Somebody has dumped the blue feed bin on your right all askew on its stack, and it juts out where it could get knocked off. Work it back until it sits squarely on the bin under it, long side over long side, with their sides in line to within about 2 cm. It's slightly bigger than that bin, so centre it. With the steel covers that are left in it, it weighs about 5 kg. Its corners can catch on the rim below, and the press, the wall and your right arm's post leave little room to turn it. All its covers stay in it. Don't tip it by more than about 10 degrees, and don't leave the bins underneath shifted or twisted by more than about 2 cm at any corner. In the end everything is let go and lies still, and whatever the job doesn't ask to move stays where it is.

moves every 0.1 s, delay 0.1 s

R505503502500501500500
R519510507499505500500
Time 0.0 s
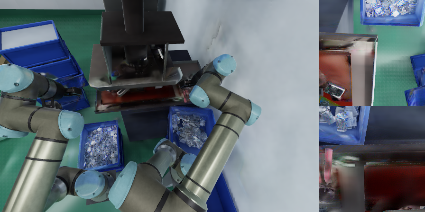C557 R553647381487589544402495482088 L402643353492587548402501481087

R540521514498511500500
R562534518497517501500
R581546517496522501500
R597557510495526501500
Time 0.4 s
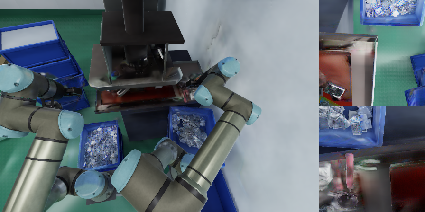C557 R573658387495590543400494501088 L402643353492588548402501481087

R609566500495530501500
R617574485495533502500
R618581469495536502500
R614586451494538503500
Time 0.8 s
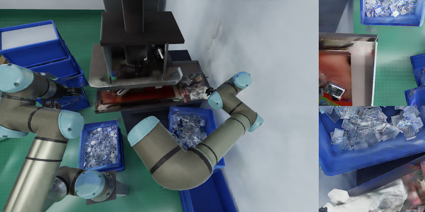C557 R614684383509593536409493541088 L402643353492588548402501481087

R604588435494539503500
R591587421495539503500
R575584411495538502500
R557580406496537503500
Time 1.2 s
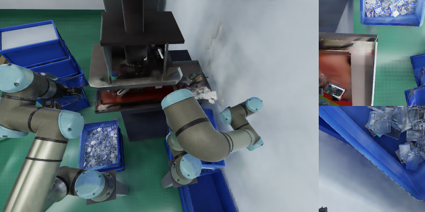C557 R646712361520595524435495576088 L402643353492588548402501481087

R540573406496535503500
R524564410497533503500
R512554418496530502500
R503545430497526502500
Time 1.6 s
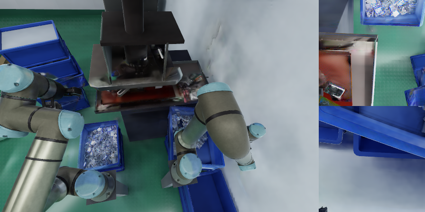C557 R661740324525597508478498598088 L402643353492588548402501481087

R498536443498521501500
R495525458499515501500
R496515475499509501500
R498506490499504501500
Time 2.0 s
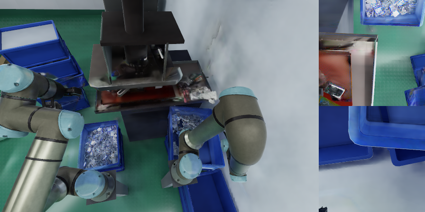C557 R660749308524597501498499600088 L402643353492588548402501481087

R499502497
hold
hold
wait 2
R500500500500500500465 L504504500500501500460
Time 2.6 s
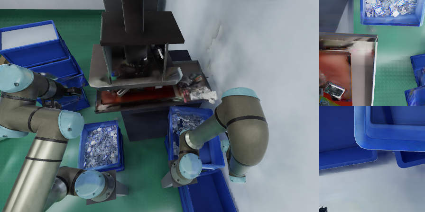C557 R660751307524597500500500600088 L402643353492588548402501481087

R500500500500500500465 L509508501501503500460
R500500500500500500465 L512512501501504500460
R500500500500500500481 L512512501501504499460
L512512500501503499460
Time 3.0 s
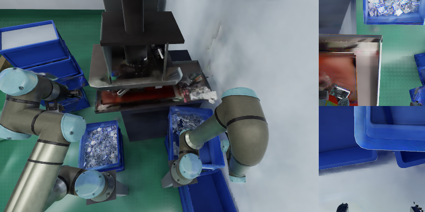C557 R660751307524597500500500600052 L406647354494587549401502485045

L513511500501503499460
L513511501501503500469
L512511501501504500484
L508508501500503500495
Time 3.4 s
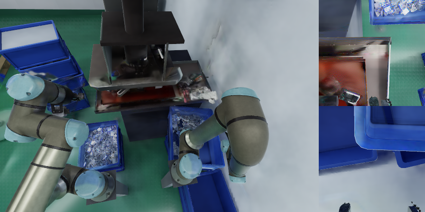C557 R660751307524597500500500600052 L410651354497586550401502489000

L508508500500502500500
L509509501500502500500
L512512501501503499500
L511511501501504499500
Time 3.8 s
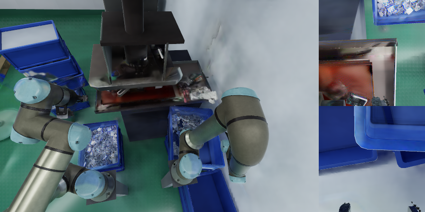C557 R660751307524597500500500600052 L413654354498586550400503492000

L512511500501504499500
L512511500501504500500
L512512501501503500500
L512512501501503500500
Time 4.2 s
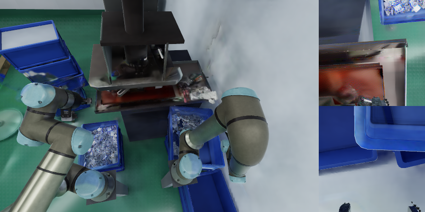C557 R660751307524597500500500600052 L417658354501586551400503497000

L508508501
L508508500501503500500
L509509501501503499500
L512512501501504499500
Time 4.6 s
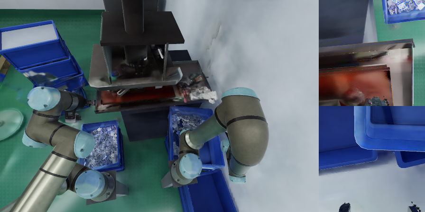C557 R660751307524597500500500600052 L421662355503585552400504500000

L512512501501503499500
L511512500501503500500
L511512500501503500500
L511512501500504500500
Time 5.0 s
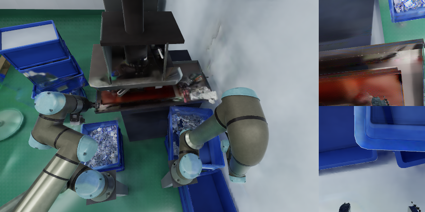C557 R660751307524597500500500600052 L425666355506584553400504504000

L512512501500504500500
L508508501
L509508500501502500500
L509509501501502499500
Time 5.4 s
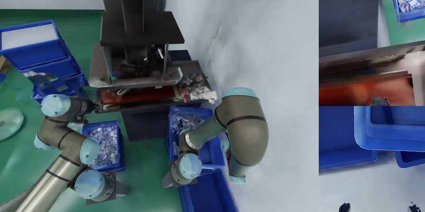C557 R660751307524597500500500600052 L428670355508584553400504508000

L512513501501503499500
L511512501501503499500
L511513501501504500500
L511512501501503500500
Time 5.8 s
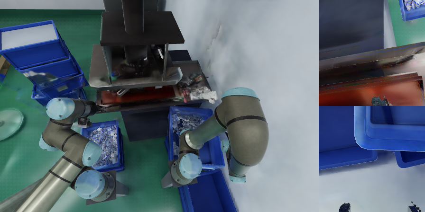C557 R660751307524597500500500600052 L433674355511583554401505512000

L511512501501504500500
L512512500500503500500
L508508500
L508509501500502500500
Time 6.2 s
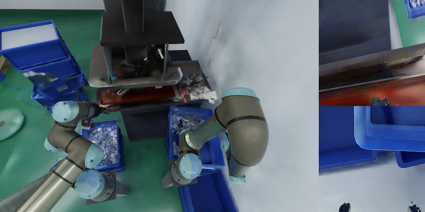C557 R660751307524597500500500600052 L437678356513583554401505516000

L508510501501503499500
L511513501501504499500
L512513501501503499500
L512513501501503500500
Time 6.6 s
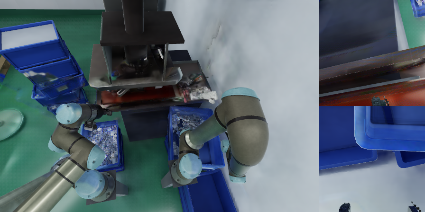C557 R660751307524597500500500600052 L440682356516582555402506520000

L511513501501503500500
L511513501500504500500
L511513501500503500500
L508509500
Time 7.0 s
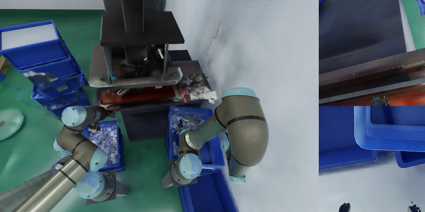C557 R660751307524597500500500600052 L444686357518582554403506524000

L508508501501502500500
L508510501501503500500
L511513501501504500500
L511513501500503500500
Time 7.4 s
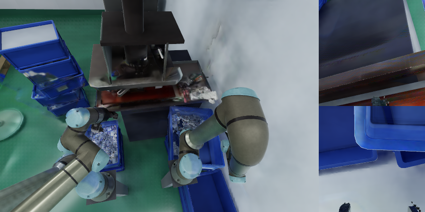C557 R660751307524597500500500600052 L446689357520581555404506526000

L511513501500503499500
L511513501500503499500
L511513501501504499500
L512513501501504500500
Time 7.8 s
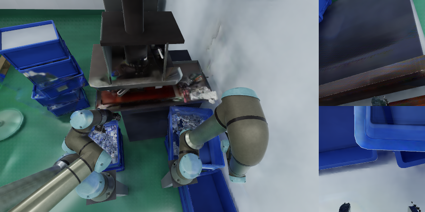C557 R660751307524597500500500600052 L451694357523581554405507531000

L508509500
L508509500
L508510501501502500500
L511514502501503500500
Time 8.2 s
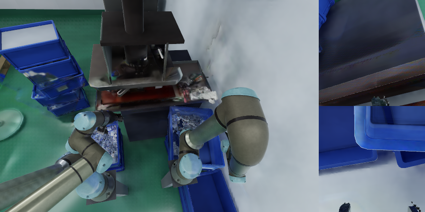C557 R660751307524597500500500600052 L454698358525580554406506533000

L510513502501504500500
L511513501500503500500
L511513501500503500500
L511513501500503499500
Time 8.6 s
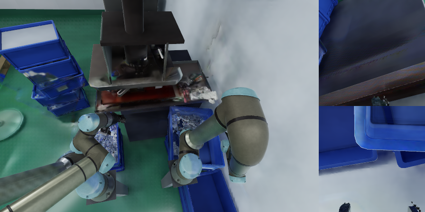C557 R660751307524597500500500600052 L458702358527580554407506537000

L510513501501503499500
L507509500
L507509501501502500500
L508510502500503500500
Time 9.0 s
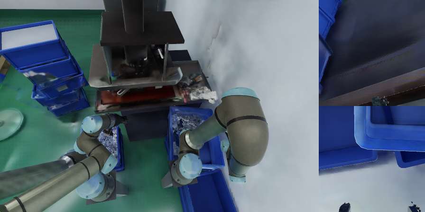C557 R660751307524597500500500600052 L461706359529579554409507540000

L511514501500504500500
L511514501500503500500
L510513501501503500500
L510513502
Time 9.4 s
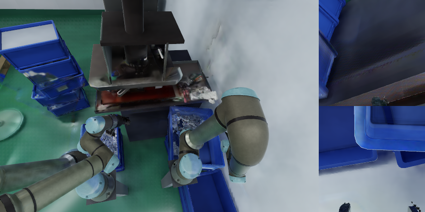C557 R660751307524597500500500600052 L465711359532578553410507544000

L510513501501503500500
L511514501500503500500
L507510501
L507509501500502500500
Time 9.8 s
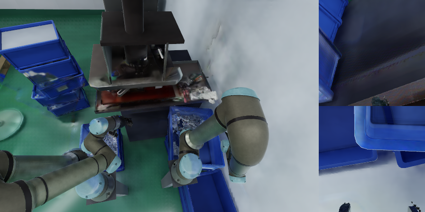C557 R660751307524597500500500600052 L468715360534578553412506547000

L508510501501503499500
L510513501501503500500
L510514501501503500500
L510513502501503500500
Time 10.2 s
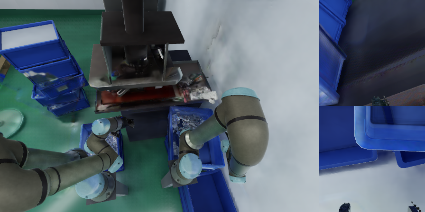C557 R660751307524597500500500600052 L471718360536577553413506549000

L510514502500503499500
L511513502500503500500
L510513502500503500500
L507509501
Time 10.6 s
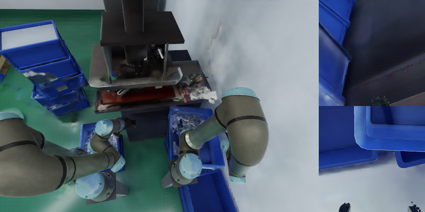C557 R660751307524597500500500600052 L475724361538577552415506553000

L507509501501502499500
L508509502501502500500
L510514502501503500500
L510513502501503500500
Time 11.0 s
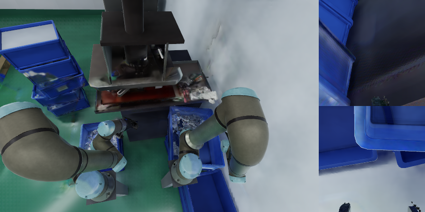C557 R660751307524597500500500600052 L478727362540576551417506555000

L510513502501503499500
L510513502500503500500
L511513502500503500500
L511513503501503500500
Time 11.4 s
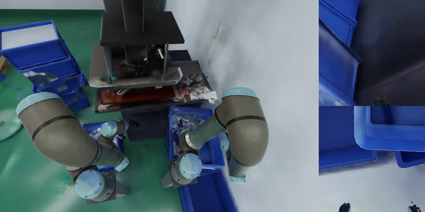C557 R660751307524597500500500600052 L481732363542576550419506558000

L508509502
L507509502500502500500
L508510502500502499500
L510513503500503499500
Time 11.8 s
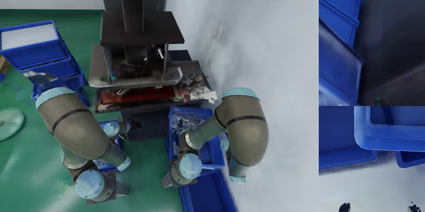C557 R660751307524597500500500600052 L484736363544575549421506561000

L510513503501503500500
L510513503501503500500
L510514502
L510514503501503499500
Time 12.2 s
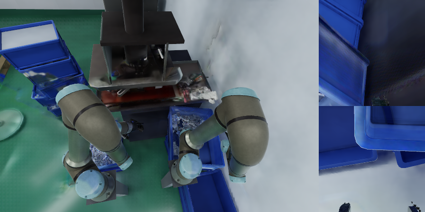C557 R660751307524597500500500600052 L487740364545575549423506563000

L510513503501503500500
L507509502
L506509502500502500500
L508510502
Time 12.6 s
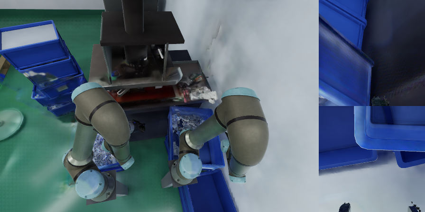C557 R660751307524597500500500600052 L491744365547574548425505566000

L510513503500503500500
L509513503501503500500
L509513504501503500500
L509514504501502499500
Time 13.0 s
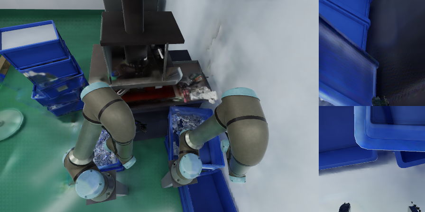C557 R660751307524597500500500600052 L494749366549574547427505569000

L510513504501502499500
L510514503501503499500
L507509502
L507510502500502500500
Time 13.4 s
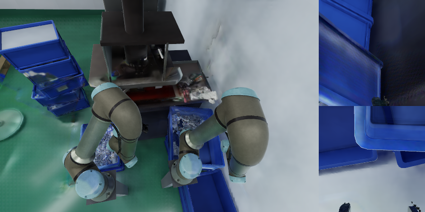C557 R660751307524597500500500600052 L497754367551573546429505571000

R499501500 L507510503500502500500
L509514504
R498502499 L509513504501503500500
R498502499 L508514504
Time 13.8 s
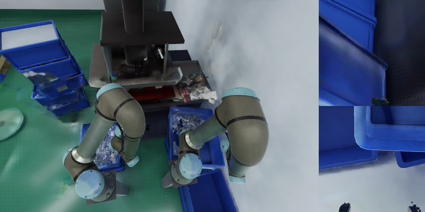C557 R660751307524597500500500600052 L500758369552572545431505572000

R498502499 L509514503501503500500
R499502500 L509514503500503500500
R498502500 L510513503500503500500
R499502500 L506509503
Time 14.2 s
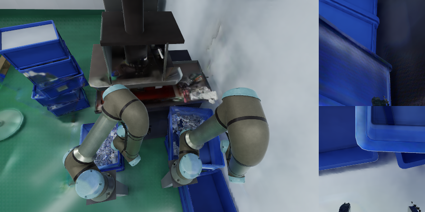C557 R659751306524597500500500600052 L503762370554572544434504575000

R498502500 L505510503501501500500
R497503500 L507511504501502499500
R496503499 L509514504501503499500
R496504499 L509514504
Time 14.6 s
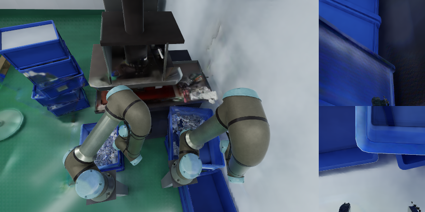C557 R658752306524597500500500600052 L506766371555571543436504576000

R496504499500500501500 L508514504501503500500
R496504500 L508514505
R496504499 L509513505501503500500
R496504499 L508513505500502500500
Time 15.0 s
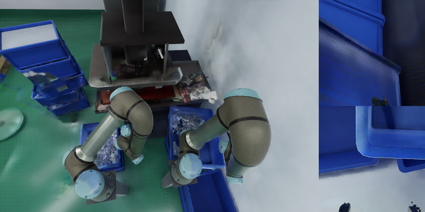C557 R657753306523597500500500600052 L509770372557571542438503578000

R497503499 L506509503
R496503499 L505510503500502500500
R496504499500500501500 L506511504
R494505499 L508515505501502500500
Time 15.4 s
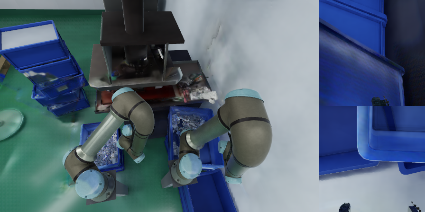C557 R656754305523597500500500600052 L511775374558571541440503580000

R495505499 L508514505501502499500
R495505499 L508514505501503499500
R495506499500500501500 L508514505
R494506499 L507514506500502500500
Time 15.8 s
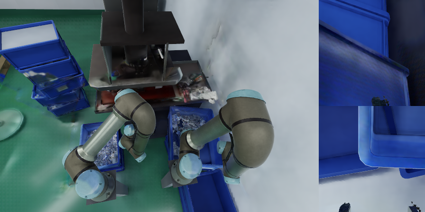C557 R654756305522598500500500600052 L514780376560570540442503582000

R494505499 L507514505500502500500
R496503499 L505510503
R496504499500500501500 L504510504500502500500
R496505499 L505511505
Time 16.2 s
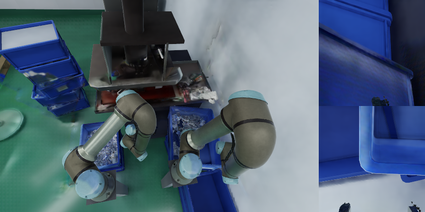C557 R653757305521598500500500600052 L516783377561570538444503583000

R494506499 L507514507501502500500
R494505498500500501500 L507515506501502500500
R494505498 L507514506
R495505499 L507514506500502500500
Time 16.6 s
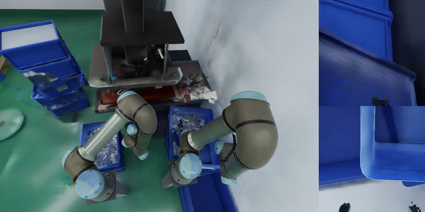C557 R651759304520598500500500600052 L519788380562569538446502584000

R494506499 L507514506500502500500
R494506499500500501500 L507515506500503500500
R496504499 L504510504
R496504499 L503510505
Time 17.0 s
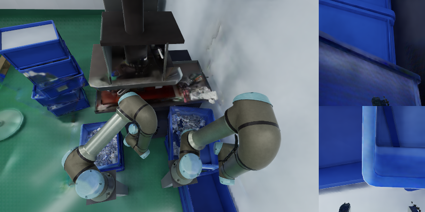C557 R649761304520598500501500600052 L522792382563569536448502586000

R496504499 L504511506501501500500
R494505499500500501500 L506514508
R495505499 L506514507501502500500
R494505498 L505514508500502500500
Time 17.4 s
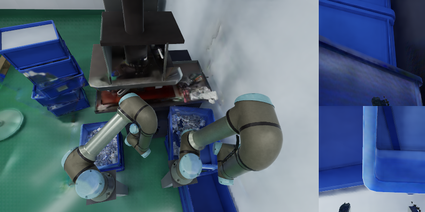C557 R647762303519598500501500600052 L524797384564568536450501586000

R495505498 L505515508
R495505499500500501500 L505514508500502500500
R495505499 L506514507
R496504500 L504510505
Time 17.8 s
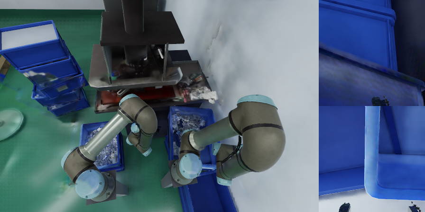C557 R646764303518598500501500600052 L526801387564568534452501588000

R496503499 L503510505500501500500
R497503500 L503511506500502500500
R496504499500500501500 L504514509
R496504499 L504514509500502500500
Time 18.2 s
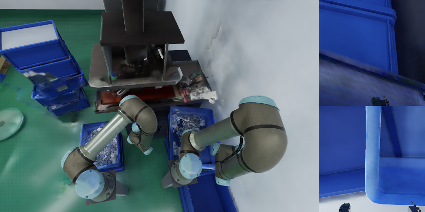C557 R645765302518598500501500600052 L527805389565568533454501589000

R496504499 L504514509
R496503499 L505514509501502499500
R496504499 L505514509
R496504499500500501500 L504513509501502500500
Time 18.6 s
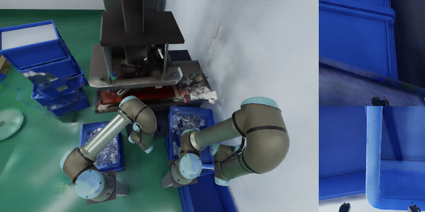C557 R643766302517599499501500600052 L529809392566567532455501590000

R497503499 L502509506
R498501500 L501509506
R499501499 L501509506
R498501500 L502510508
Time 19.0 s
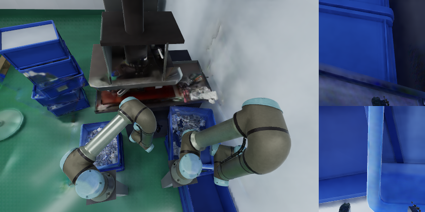C557 R643767302516599500501500600052 L530813395567567532457500590000

R498501500 L502509507500501500500
R498501500 L501508507
L500507506
L500507505
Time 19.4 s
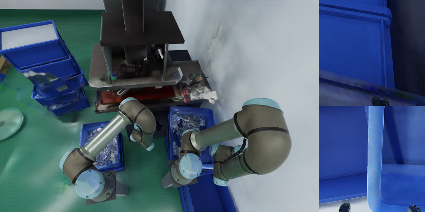C557 R642767302516599500501500600052 L531816397567567531458500591000

R499501500 L501507504
L501506504500501500500
L501505504
R499501500 L500505504
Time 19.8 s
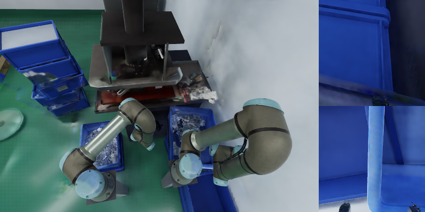C557 R642767302516599500501500600052 L532818399567567531458500591000

L500505503
L500504503
L500504502
L499503502
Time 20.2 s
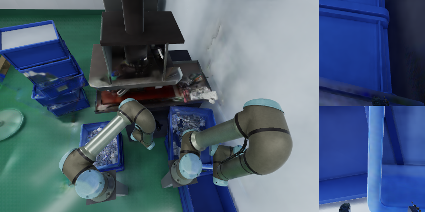C557 R642768302516599500501500600052 L532819400567567531458500591000

L499503502
L500503502
L500504502
R500501500 L500504502
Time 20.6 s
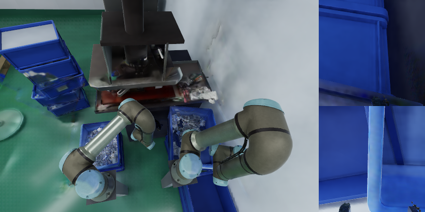C557 R642768302516599500501500600052 L532819401567567531458500591000

R499501500 L500503502
R499500500 L500503502500501500500
R500500500 L499503501
R500500499 L499503502
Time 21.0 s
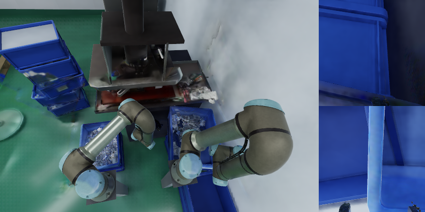C557 R641768302516599500501500600052 L532820401568567530459500591000

L500503502
L500503502
L499503501
L499502500
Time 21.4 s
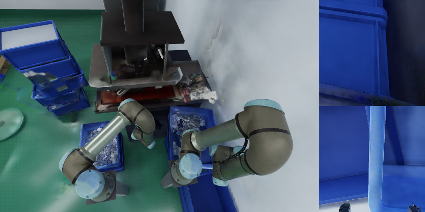C557 R641768301516599499501500600052 L533821402568567530459500591000

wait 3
R501506500 L504503502
R502512500 L509505504
R503516499 L512506505
R504516499500501501500 L513506504
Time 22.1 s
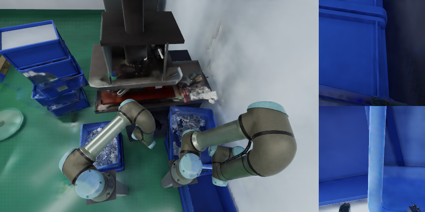C557 R642771301516599500501500600052 L535822403568567530459500591000

R503516499 L513505504
R502511499 L510504503
R502511499 L508503502
R504512498 L508504502
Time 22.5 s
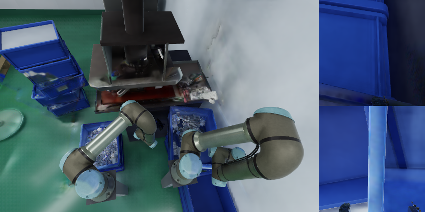C557 R642776301515599500501500600052 L538824405568567530459500591000

R504516498 L510504503
R503514498 L509504503
R502513499 L508503503
R502509499 L505503501
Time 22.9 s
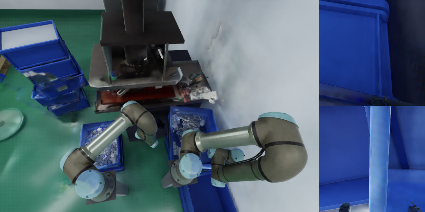C557 R643781301515599500501500600052 L541825406568567530459500591000

R502508499 L505502501
R502508499 L504501500
R502509499500501500500 L505500500
R502508499 L504500500
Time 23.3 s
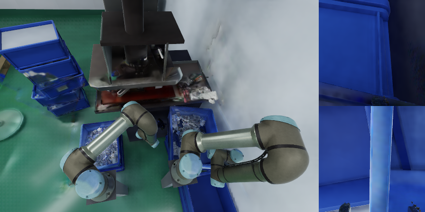C557 R644784301515599500502500600052 L542825406568567530459500591000

R502505499 L503500500
R501505499 L503500500
R502505499 L504501500
R502506499 L505501501
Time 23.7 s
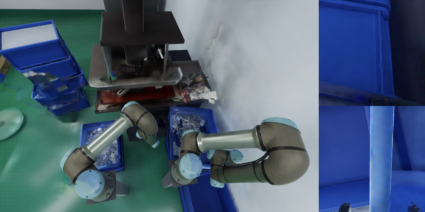C557 R644786301515599500502500600052 L544825406568567530459500591000

R502504499 L504501501
R501504499 L504500500
R501504499 L504500500
R501504499 L505500500
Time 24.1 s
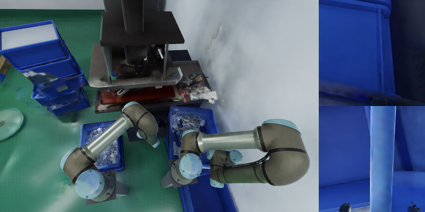C557 R645788301515599500502500600052 L545826407568567530459500591000

R501503499 L504500500
R501502499 L503500500
R501502499 L503501500
R501502499 L503501500
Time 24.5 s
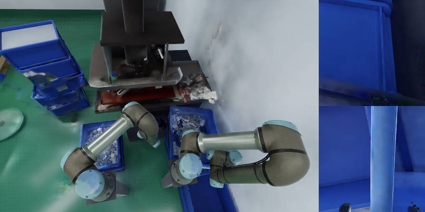C557 R645789301515599500502500600052 L546825407568567530459500591000

R502503499 L504501500
R502503499 L503500500
R501503499 L504500500
R501502499 L504499499
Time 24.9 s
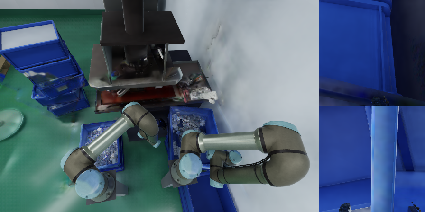C557 R645790300515599499502500600052 L546826407567567530459500591000

R501502499 L505499500
R501502499 L505499499
R500502499 L506499499
R501502499 L506499499
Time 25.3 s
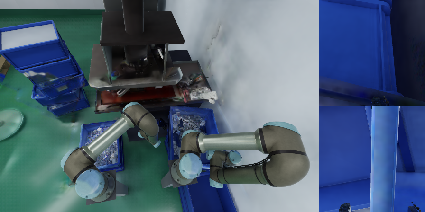C557 R645791300515599499502500600052 L547826408567567531459500591000

R501502499 L506499499
R501501500 L505500499
R501500500 L504500499
L504500499
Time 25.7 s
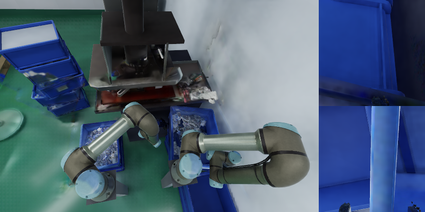C557 R645791300515599500502500600052 L548826408567567531459500591000

L503499498
L503499498
L502499498
L502499499
L502499499
L502499499
L502499499
L502499499
L502499499
L502499499
L502499499
R500501500 L504499499
R500501500 L505499499
R500500500 L505499499
R500500500 L505499499
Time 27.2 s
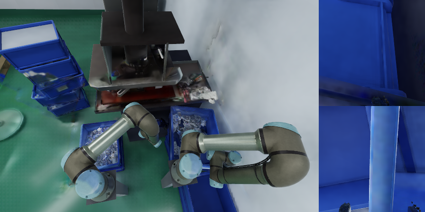C557 R645791300515599499502500600052 L549826408567567531459500591000

L505499500
L505500500
R501500500 L504500500
L504500499
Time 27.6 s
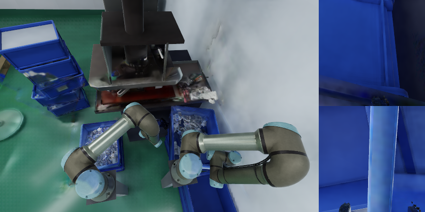C557 R645791300515599499502500600052 L550826408567567530459500591000

L504499499
L505499499
R501500499 L505499499
L505499500
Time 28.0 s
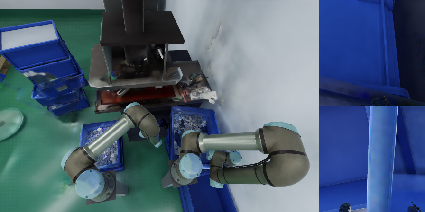C557 R646791300515599499502500600052 L551826408567567531459500591000

L504500500
L503500499
L502500499
L502499499
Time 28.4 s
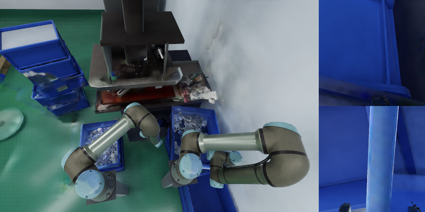C557 R646791300515599499502500600052 L551826408567567531459500591000

L502499499
L502499499
L502499499
L502499499
L502499499
L502499499
L502499499
L502499499
L502499499
R502500504500501500500 L504499500
R503500508 L506499501
R503500507 L506499501
R502500506500501500500 L506499501
R503500506 L506500501
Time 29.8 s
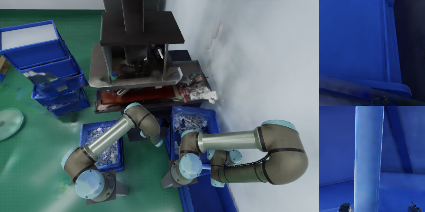C557 R647791302515599499503500600052 L552826409567567530459500591000

R503500507500502500500 L506500501
R503500505 L504500500
R504500505 L502499500
R503500504 L502499499
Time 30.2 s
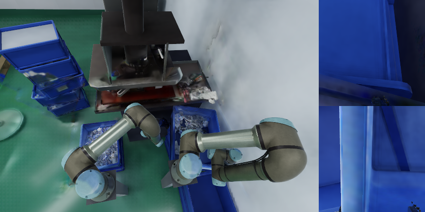C557 R648791304515599499505500600052 L553826409567567530459500591000

R504500503 L502499499
R504500501 L502498500
R504500501 L502498500
R503499502500499500500 L502498499
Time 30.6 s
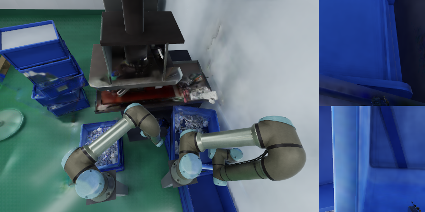C557 R650791305515599499505500600052 L553826409567567530459500591000

R502499503 L502497499
R503499503 L502497499
R504500502500499499500 L502497499
R504500502 L502497500
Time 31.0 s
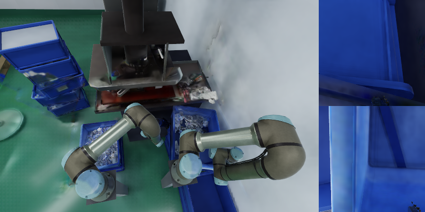C557 R650791306515599499504500600052 L554826409567568530459500591000

R504500502 L501497500
R503500502 L501498500
R502500502500499500500 L500498499
R502499503
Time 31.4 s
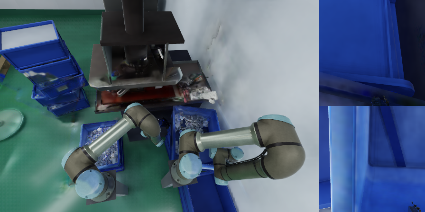C557 R651791306516599499504500600053 L554825409568567530459500591000

R502499502
R502500503
R502500502
R503500503500499500500
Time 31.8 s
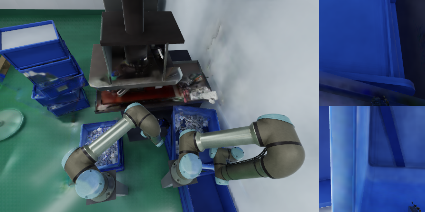C557 R652791307516599499503500600053 L554825409568567530459500591000

R503500502 L500500499
R503500503 L500500499
R502499502 L499500499
R502499502
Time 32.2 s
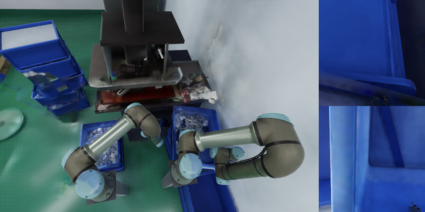C557 R653791307515599499502500600053 L554825408568567530459500591000

hold
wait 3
R502500502 L500499500
R504500504
R505499505 L500499499
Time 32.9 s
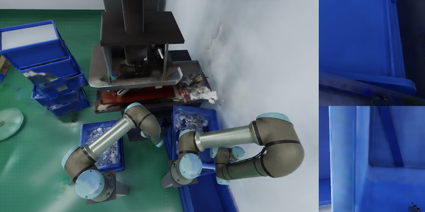C557 R653791308515599499502500600053 L554825408568567530459500591000

R506499506500499500500 L500499498
R507499506500498500500 L500499498
R508499507500497500500 L500499498
R508499507 L501499497
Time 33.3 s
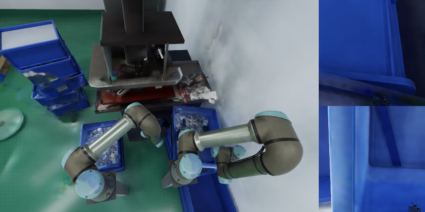C557 R655791310515599499500501600053 L554824408568567530459500591000

R508499508501498499500 L501498497
R508499507501498499500 L501498497
R508499507500497500500 L501498498
R508500507 L501499497
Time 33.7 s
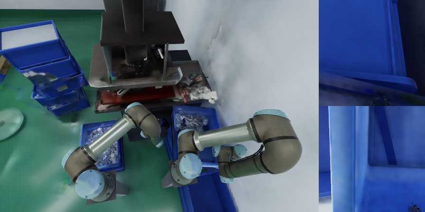C557 R658790312515599501497500600053 L553824407567567530459500591000

R508499507500498500500 L501499497
R508499507501498499500 L501499497
R508499507500497499500 L502498498
R508499507 L502498498
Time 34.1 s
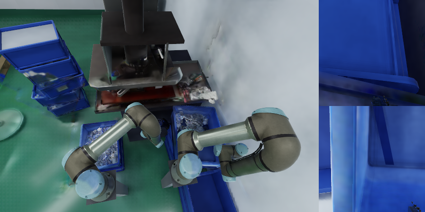C557 R661790314516599501495500600053 L554823407568567530459500591000

R508499507500498500500 L501499497
R508499507501498500500 L501499497
R509499507501497500500 L502499496
R509499506 L502498496
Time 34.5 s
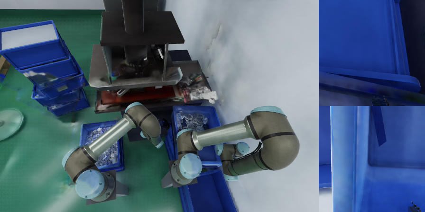C557 R663790317515599502492500600053 L554823406568567530459500591000

R508499506500498500500 L502499496
R508499506500498499500 L502498497
R508499506500497499500 L502499496
R509499507 L502498496
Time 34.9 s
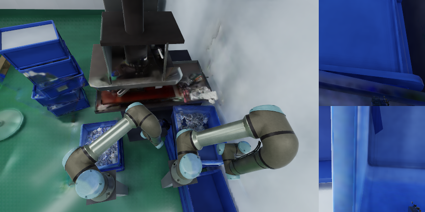C557 R666790318516599502489500599053 L554822405568567530459500591000

R508500507500498500500 L502499496
R505500505 L502499497
R505499504500498500500 L502499497
R505499504 L502499497
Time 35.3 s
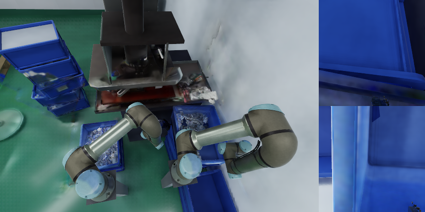C557 R668790320515599502488500599053 L555822404567567530459500591000

R506499505 L502499497
R505499504500499500500 L502499498
R505500504 L502499498
R505499504500498500500 L502499498
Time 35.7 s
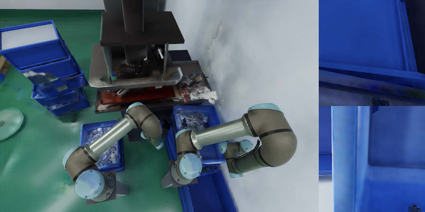C557 R670789321515599502486500599053 L555822403568567530459500591000

R504500504 L501500497
R503500503 L501499498
R503500504 L501499498
R503500503500499500500 L502499498
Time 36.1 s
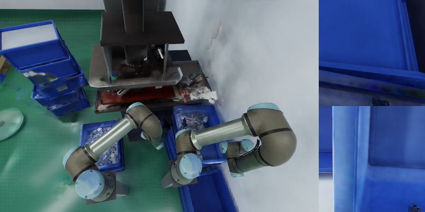C557 R671789322515599502485500599053 L555822403568567530459500591000

R503500503 L502500498
R502500503 L501500498
R503500503500499500500
R502500502
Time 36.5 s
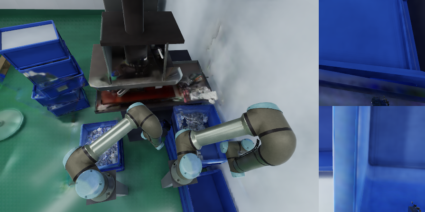C557 R672789323515599502484500599053 L555822402568567530459500591000

R502500502 L501499499
R502500503
R503500503501499499500 L501499499
R503500503 L501500499
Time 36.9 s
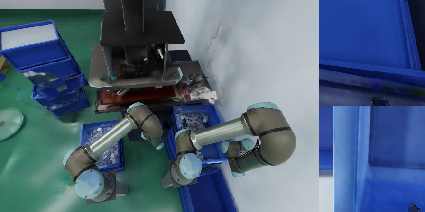C557 R673789323515599502483500599053 L556821402568567530459500591000

R502500503
R502500502 L500500499
R502500502500499500500 L500500499
R501500502
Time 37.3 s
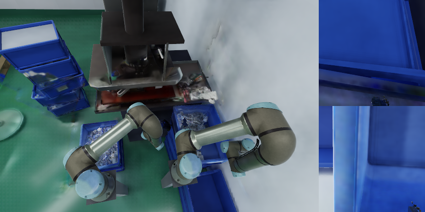C557 R673789324515599503482500598053 L556821402568567530459500591000

hold
hold
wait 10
L497495498500501501500
L495489497499502502500
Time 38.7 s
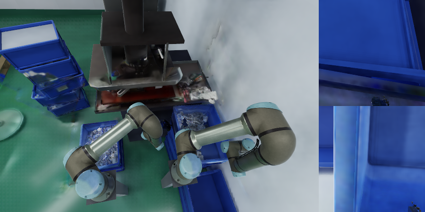C557 R673789324515599503482500598053 L556821401567567530459500591000

L493485497499502503500
L492486498499502503500
L492486498499502503500
L491486498499502503500
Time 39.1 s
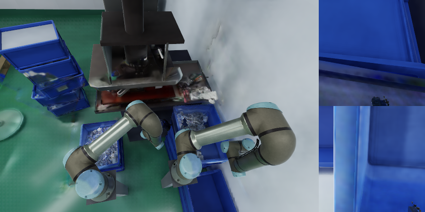C557 R673789324515599503482500598053 L553816400566570527462500592000

L492486498499502503500
L494490498
L495490499499501502500
L496488499499501502500
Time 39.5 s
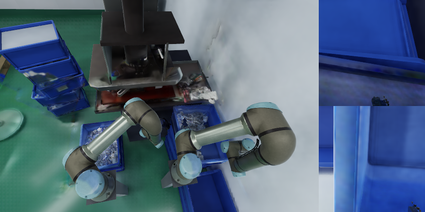C557 R673789324515599503482500598053 L551811399564572525464500593000

L495485499499502503500
L496484498500502503500
L495484498499502503500
L495484498499502503500
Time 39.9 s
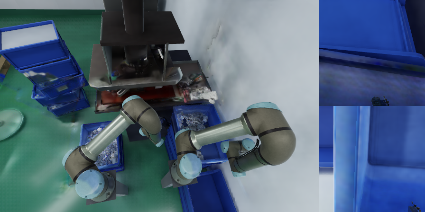C557 R673789324515599503482500598053 L550806398562575523466499594000

L496485498499502503500
L496489499
L497489500499501502500
L498488499499502502500
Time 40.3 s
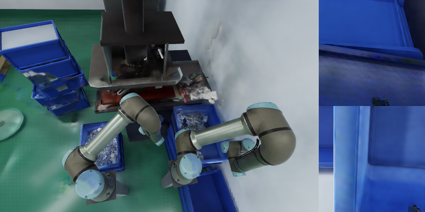C557 R673789324515599503482500598053 L549801398560577521468499595000

L499484499499502503500
L498484499499502503500
L498484500499502503500
L499484499499502503500
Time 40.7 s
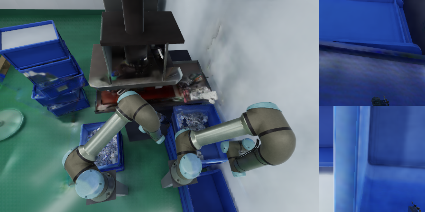C557 R673789324516599503482500598053 L549795397558579519470499596000

L498484499499502503500
L498489499
L500489499500502502500
L501488500500501503500
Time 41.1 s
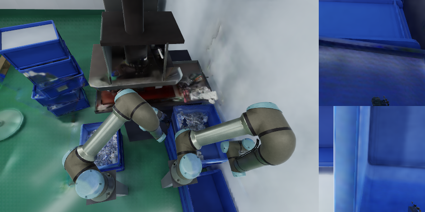C557 R673789324516599503482500598053 L548790397556581517472499596000

L502484500499502503500
L502484499499502503500
L501484499499502503500
L501484500499502503500
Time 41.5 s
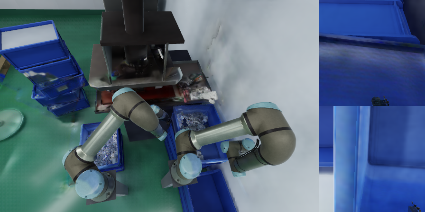C557 R673789324516599503482500598053 L549784397553583515474499597000

L501485499499502503500
L501489500
L503488501500502502500
L504488501499502502500
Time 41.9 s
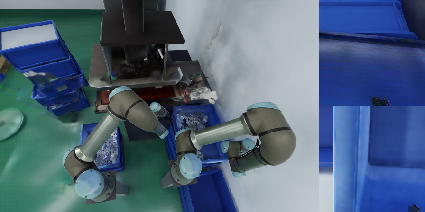C557 R673789324516599503482500598053 L549780397551585513476499597000

L507484501499502503500
L506485501499502503500
L507485501499502503500
L506485502499502503500
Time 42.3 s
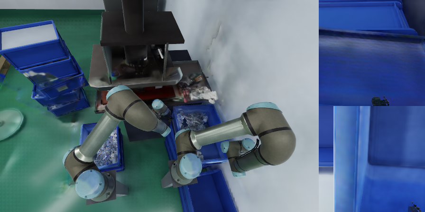C557 R673789324516599503482500598053 L551774397548587510479500598000

L507484502499502503500
L504489502
L502494501
hold
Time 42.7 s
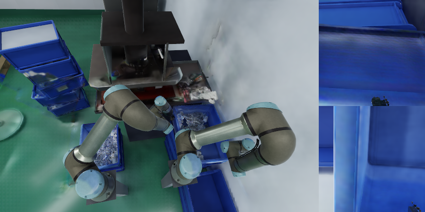C557 R673789324516599503482500598053 L553770397546588509481500598000

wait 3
L506501501
L512501503
L517501504
L516503504
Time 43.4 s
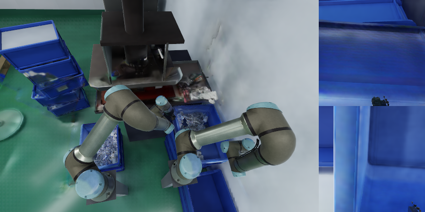C557 R673789324516599503482500598053 L556769398546588509481500598000

L516503503
L515503503
L511502502
L511504502
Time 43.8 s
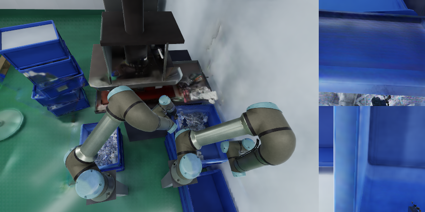C557 R673789324516599503482500598053 L562770400546588509481500598000

L512507502
L515508503
L515508503
L515508502
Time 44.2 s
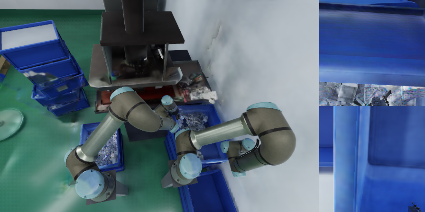C557 R673789324516599503482500598053 L567771401546588509481500598000

L515509502
L510507501
L508509501
L507512500
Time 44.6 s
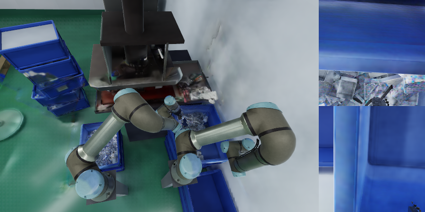C557 R673789324516599503482500598053 L571773402546588509481500598000

L509516501
L509516501
L508516501
L506511501
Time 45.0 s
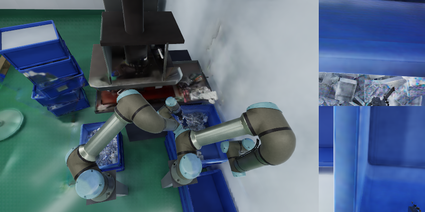C557 R673789324516599503482500598053 L574778402546588509481500598000

L502511500
L500511500
L499514499
L500513499
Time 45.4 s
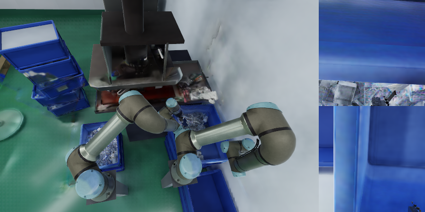C557 R673789324516599503482500598053 L575781402546588509481500598000

L499512499
L500508500
L497506500
L495505500
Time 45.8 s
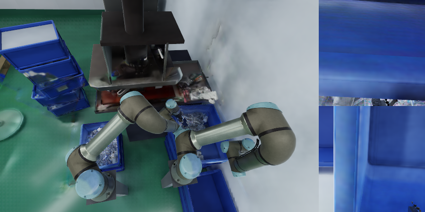C557 R673789324516599503482500598053 L575784402546588509481500598000

L493506499
L494506499
L494505499
L494503499
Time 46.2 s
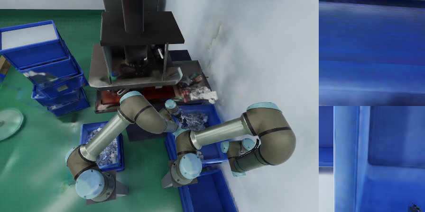C557 R673789324516599503482500598053 L573785402546588509481500598000

L494503499
L495501499
L496500500
L495500500
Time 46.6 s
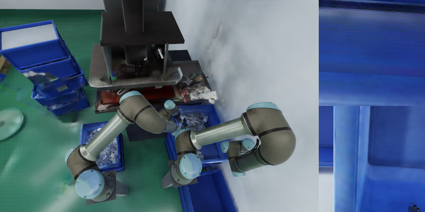C557 R673789324516599503482500598053 L572786401546588509481500598000

L496500501
L496500501
L495501501
L495501500
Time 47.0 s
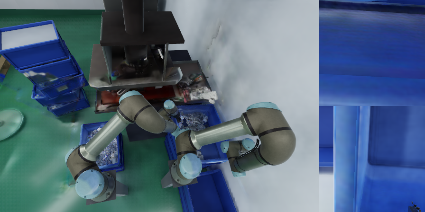C557 R673789324516599503482500598053 L571785401546588509481500598000

L495501500
L495502500
L494502500
L493503500
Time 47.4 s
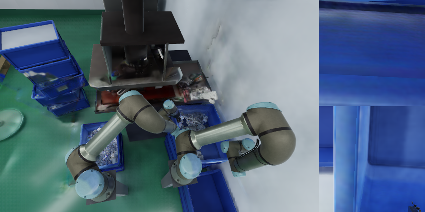C557 R673789324516599503482500598053 L571785401547588509481500598000

L493503501
L493503501
L492503501
L493504501
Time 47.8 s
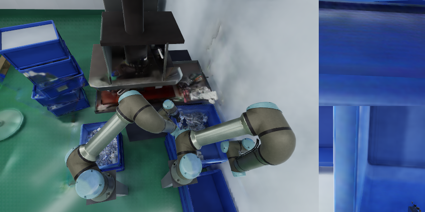C557 R673789324516599503482500598053 L570784401547588509481500598000

L494504501
L495505501
L494505501
L494505501
L494505501
L495505501
L495505501
L495505501
L494505501
L494505501
L495505501
L495505501
L495505501
R501500500 L495503500
L495501500
L495500500
R503500501 L495500500
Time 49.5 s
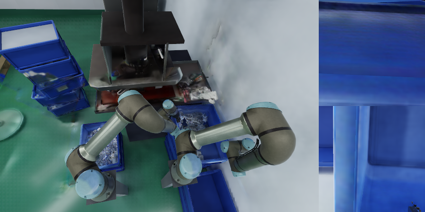C557 R673789324515599503482500598052 L569784401547588509481500598000

R504500501500499500500 L495500499
R504500502 L495500499
R503500501 L497500499
R503500501 L497500499
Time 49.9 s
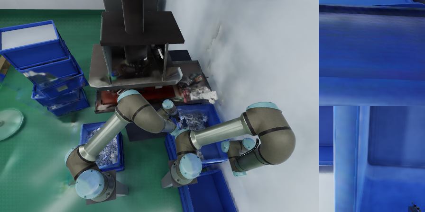C557 R674789325515599503481500598052 L569783400546588509481500598000

R503500501500499500500 L497500499
R503500501 L497500498
R504500501 L497501498
R504500501 L497501498
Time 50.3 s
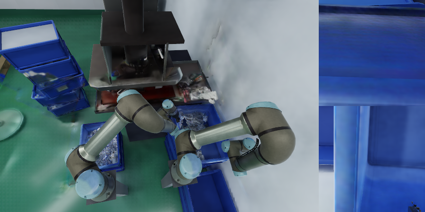C557 R675789325515599504480500598052 L568782400547588509481500598000

R503500501499499500500 L497501498
R503500501 L497502498
R503500501 L497502498
R503499501 L497502498
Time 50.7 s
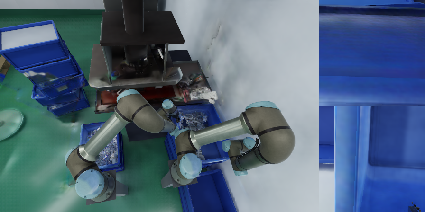C557 R676789326515599503479500598052 L568782400547588509481500598000

R503499501500499500500 L497501498
R503500501 L497502498
R503499501 L497502499
R503499501 L497503499
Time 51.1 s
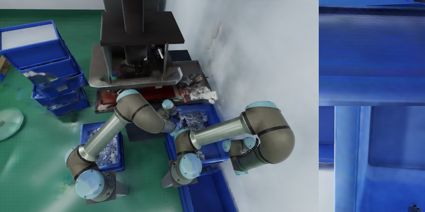C557 R676789326515599503478500598052 L568782399547588509481500598000

L497503499
L497503499
L497503499
L497503499
L497503500
L497503500
L497503500
L497503499
L497503499
L497503500
L497504500
R503499501 L496503498
R504499502500499499500 L496503497
R505499503500498499500 L495503495
R506499503 L495504494
R506499503500498500500 L495504494
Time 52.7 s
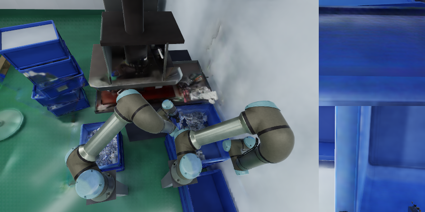C557 R677789327515599503476500597052 L568781398547588509481500598000

R506500503 L495504495
R505499503500498500500 L495504495
R505499503 L495504495
R504499502500498499500 L495505496
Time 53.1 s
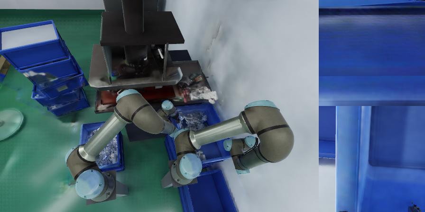C557 R679789329514599504474500597052 L567781397547588509481500598000

R504499502 L495505497
R504499501 L495505497
R504499501 L495505496
R504500501500499500500 L495505496
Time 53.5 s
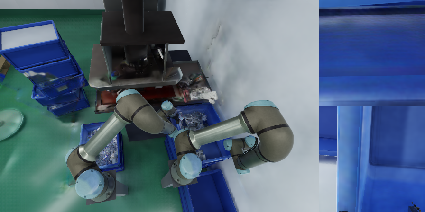C557 R679789329515599504473500596052 L567781396547588509481500598000

R504500502 L496505496
R504500502 L496505496
R504499501 L496505496
R503499501500499500500 L495505496
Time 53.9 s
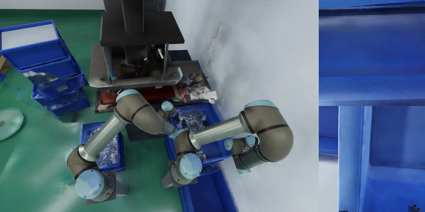C557 R680788330514599504472500596052 L567781395547588509481500598000

R503499501 L495505496
R504499502500498499500 L495505496
R504499502 L496505496
R505499502 L496505496
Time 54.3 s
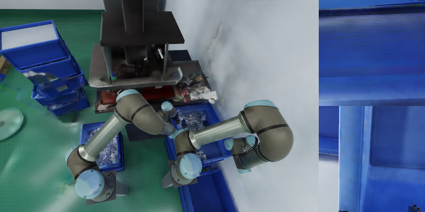C557 R680788331514599504471500596052 L567781395547588509481500598000

R504500501 L496505497
R503500500 L496505498
L496505499
L496505499
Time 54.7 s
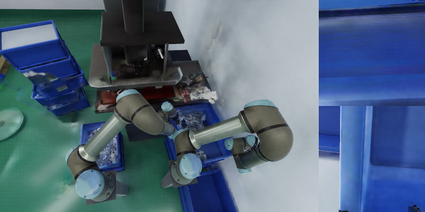C557 R681788331515599504470500595052 L567781394547588509481500598000

L496505498
L496505498
L496505499
L496505499
L496505499
L496505499
L496505499
L496505499
L496505499
L499500499
L503496500
L503496500
L501491502
L496488502
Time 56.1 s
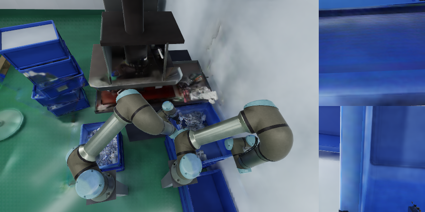C557 R681788331515599504470500595052 L567779394546588509481500598000

L493485503
L492486503
L493485503
L493485502
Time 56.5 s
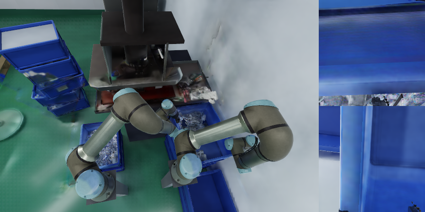C557 R681788331515599504470500595052 L565774395546588509481500598000

L490488499
L487492496
L485494494
L486494495
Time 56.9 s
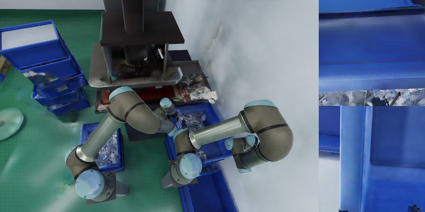C557 R681788331515599504470500595052 L561770394546588509481500598000

L486493494
L487494495
L487494495
L490496497
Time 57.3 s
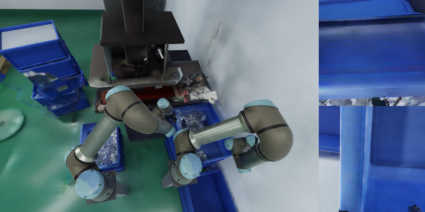C557 R681788331515599504470500595052 L557768392546588509481500598000

L491497496
L491499496
L490499496
L491499496
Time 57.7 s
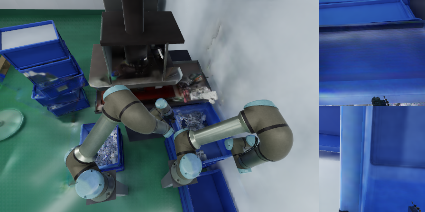C557 R681788331515599504470500595052 L554767390546588509481500598000

L493499497
L493499497
L494499498
L494499497
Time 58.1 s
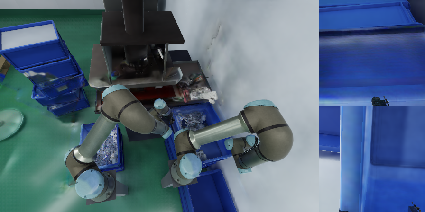C557 R681788331515599504470500595052 L551767389546588509481500598000

L495499498
L495500498
L495500499
L495500498
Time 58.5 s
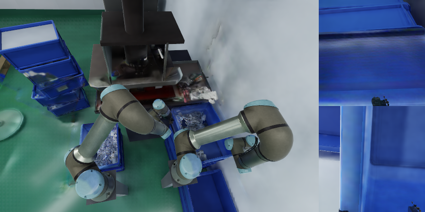C557 R681788331515599504470500595052 L550767388546588509481500598000

L496499499
L497499499
L497499499
L496500499
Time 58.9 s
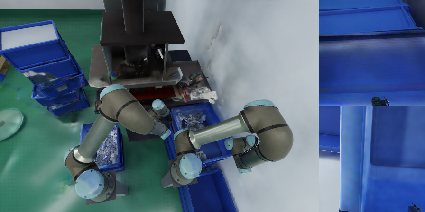C557 R681788331515599504470500595052 L549766387546588509481500598000

L497500499
L497500499
L497500499
L497500499
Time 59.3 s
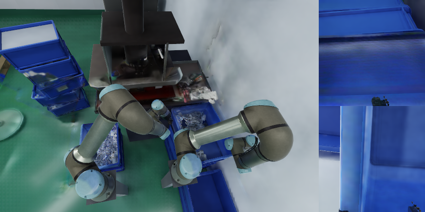C557 R681788331515599504470500595052 L548766387546588509481500598000

L497499499
L497499499
L497499499
L497500500
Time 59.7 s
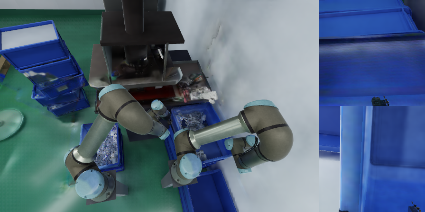C557 R681788331515599504470500595052 L547766386546588509481500598000

L498500500
hold
hold
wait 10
R498497495500500500535 L498500499500500500540
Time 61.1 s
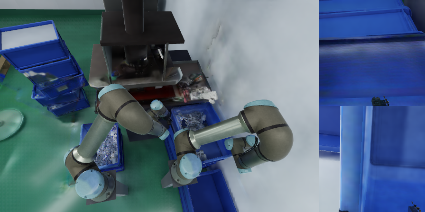C557 R681788331515599505470500595052 L546766386546588509481500598000

R495495491500500500535 L496499498500500500540
R494495491500500500534 L496499498500500500540
R496492494500500500522 L497499498500500500540
R497488496500500500509 L498499499500500500540
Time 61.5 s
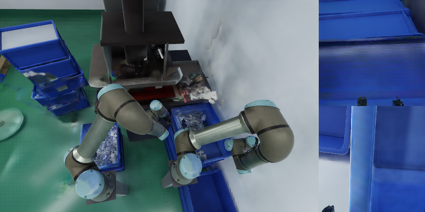C557 R680787329515599505470500595088 L545766385546588509481500598036

R497484496 L497499498500500500540
R497484496 L497499499500500500539
R497484496 L497499498500500500527
R496484495 L497498499501500500515
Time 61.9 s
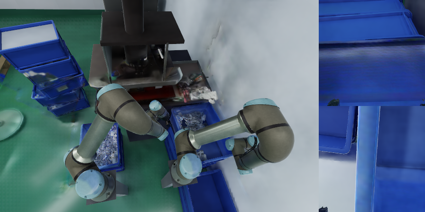C557 R679781328515599505470500595087 L544766385546588509480501598083

R497488496 L498499498
R497488497 L498499499
R497487498 L498499498
R496484498 L498499498
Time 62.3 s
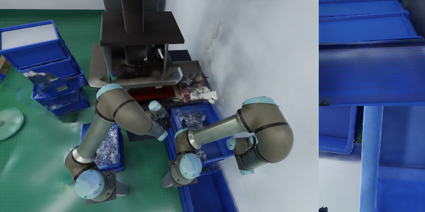C557 R678777327515599505470500595087 L543766384546588509480500598087

R497484498 L498499498
R497485498 L498499499
R497486498 L498499499
R497488498 L498499499
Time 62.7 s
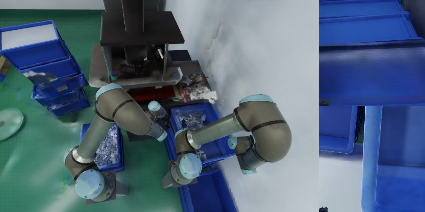C557 R677770326515599505470500595087 L542766384546588509480500598087

R497490498
R498491498
R498492498 L499499500
R498492499
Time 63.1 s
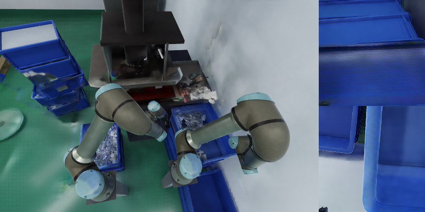C557 R677767326515599505470500595087 L542765383546588509480500598087

R497492499
R497493499 L500500499
R498494499
R498495499 L499500499
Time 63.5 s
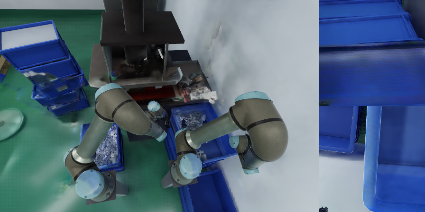C557 R676764326515599505470500595087 L541765383546588509480500598087

R498495499
R498495499
R499496499
R499496499
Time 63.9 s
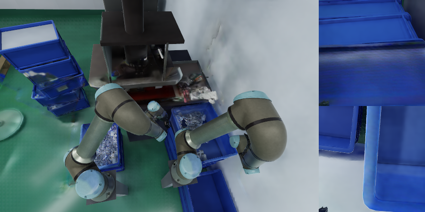C557 R676762326515599505470500595087 L541765383546588509480500598087

R499497499
R499497499
R499498499
R499497499 L499500500
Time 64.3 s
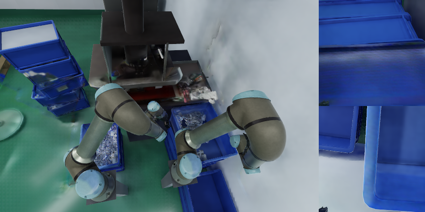C557 R676761326515599505470500595087 L541765383546588509480500598087

R498497499
R498497499
R498498499
R499498499
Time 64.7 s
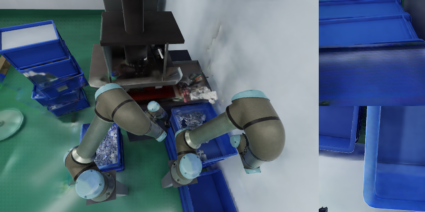C557 R676760326515599505470500595087 L541765383546588509481500598087

R499498499
R499497499
R499497499 L500500499
R499498499
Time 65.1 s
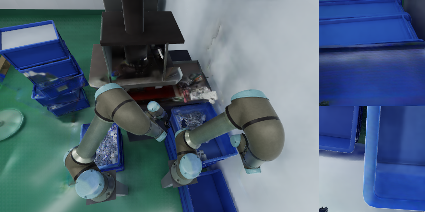C557 R675759326515599505470500595087 L541765383546588509481500598087

hold
hold
hold
hold
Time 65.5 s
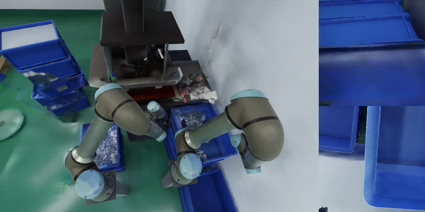C557 R675759326515599505470500595087 L541765383546588509480500598087

hold
hold
hold
hold
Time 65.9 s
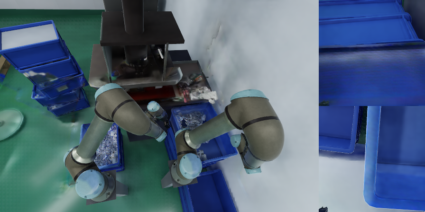C557 R675759325515599505470500595087 L541765383546588509481500598087

hold
hold
hold
hold
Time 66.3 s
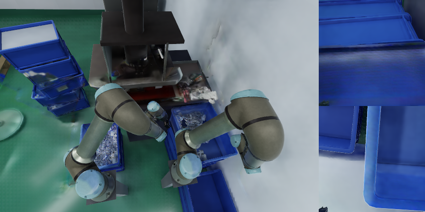C557 R675759325515599505470500595087 L541765383546588509481500598087

done
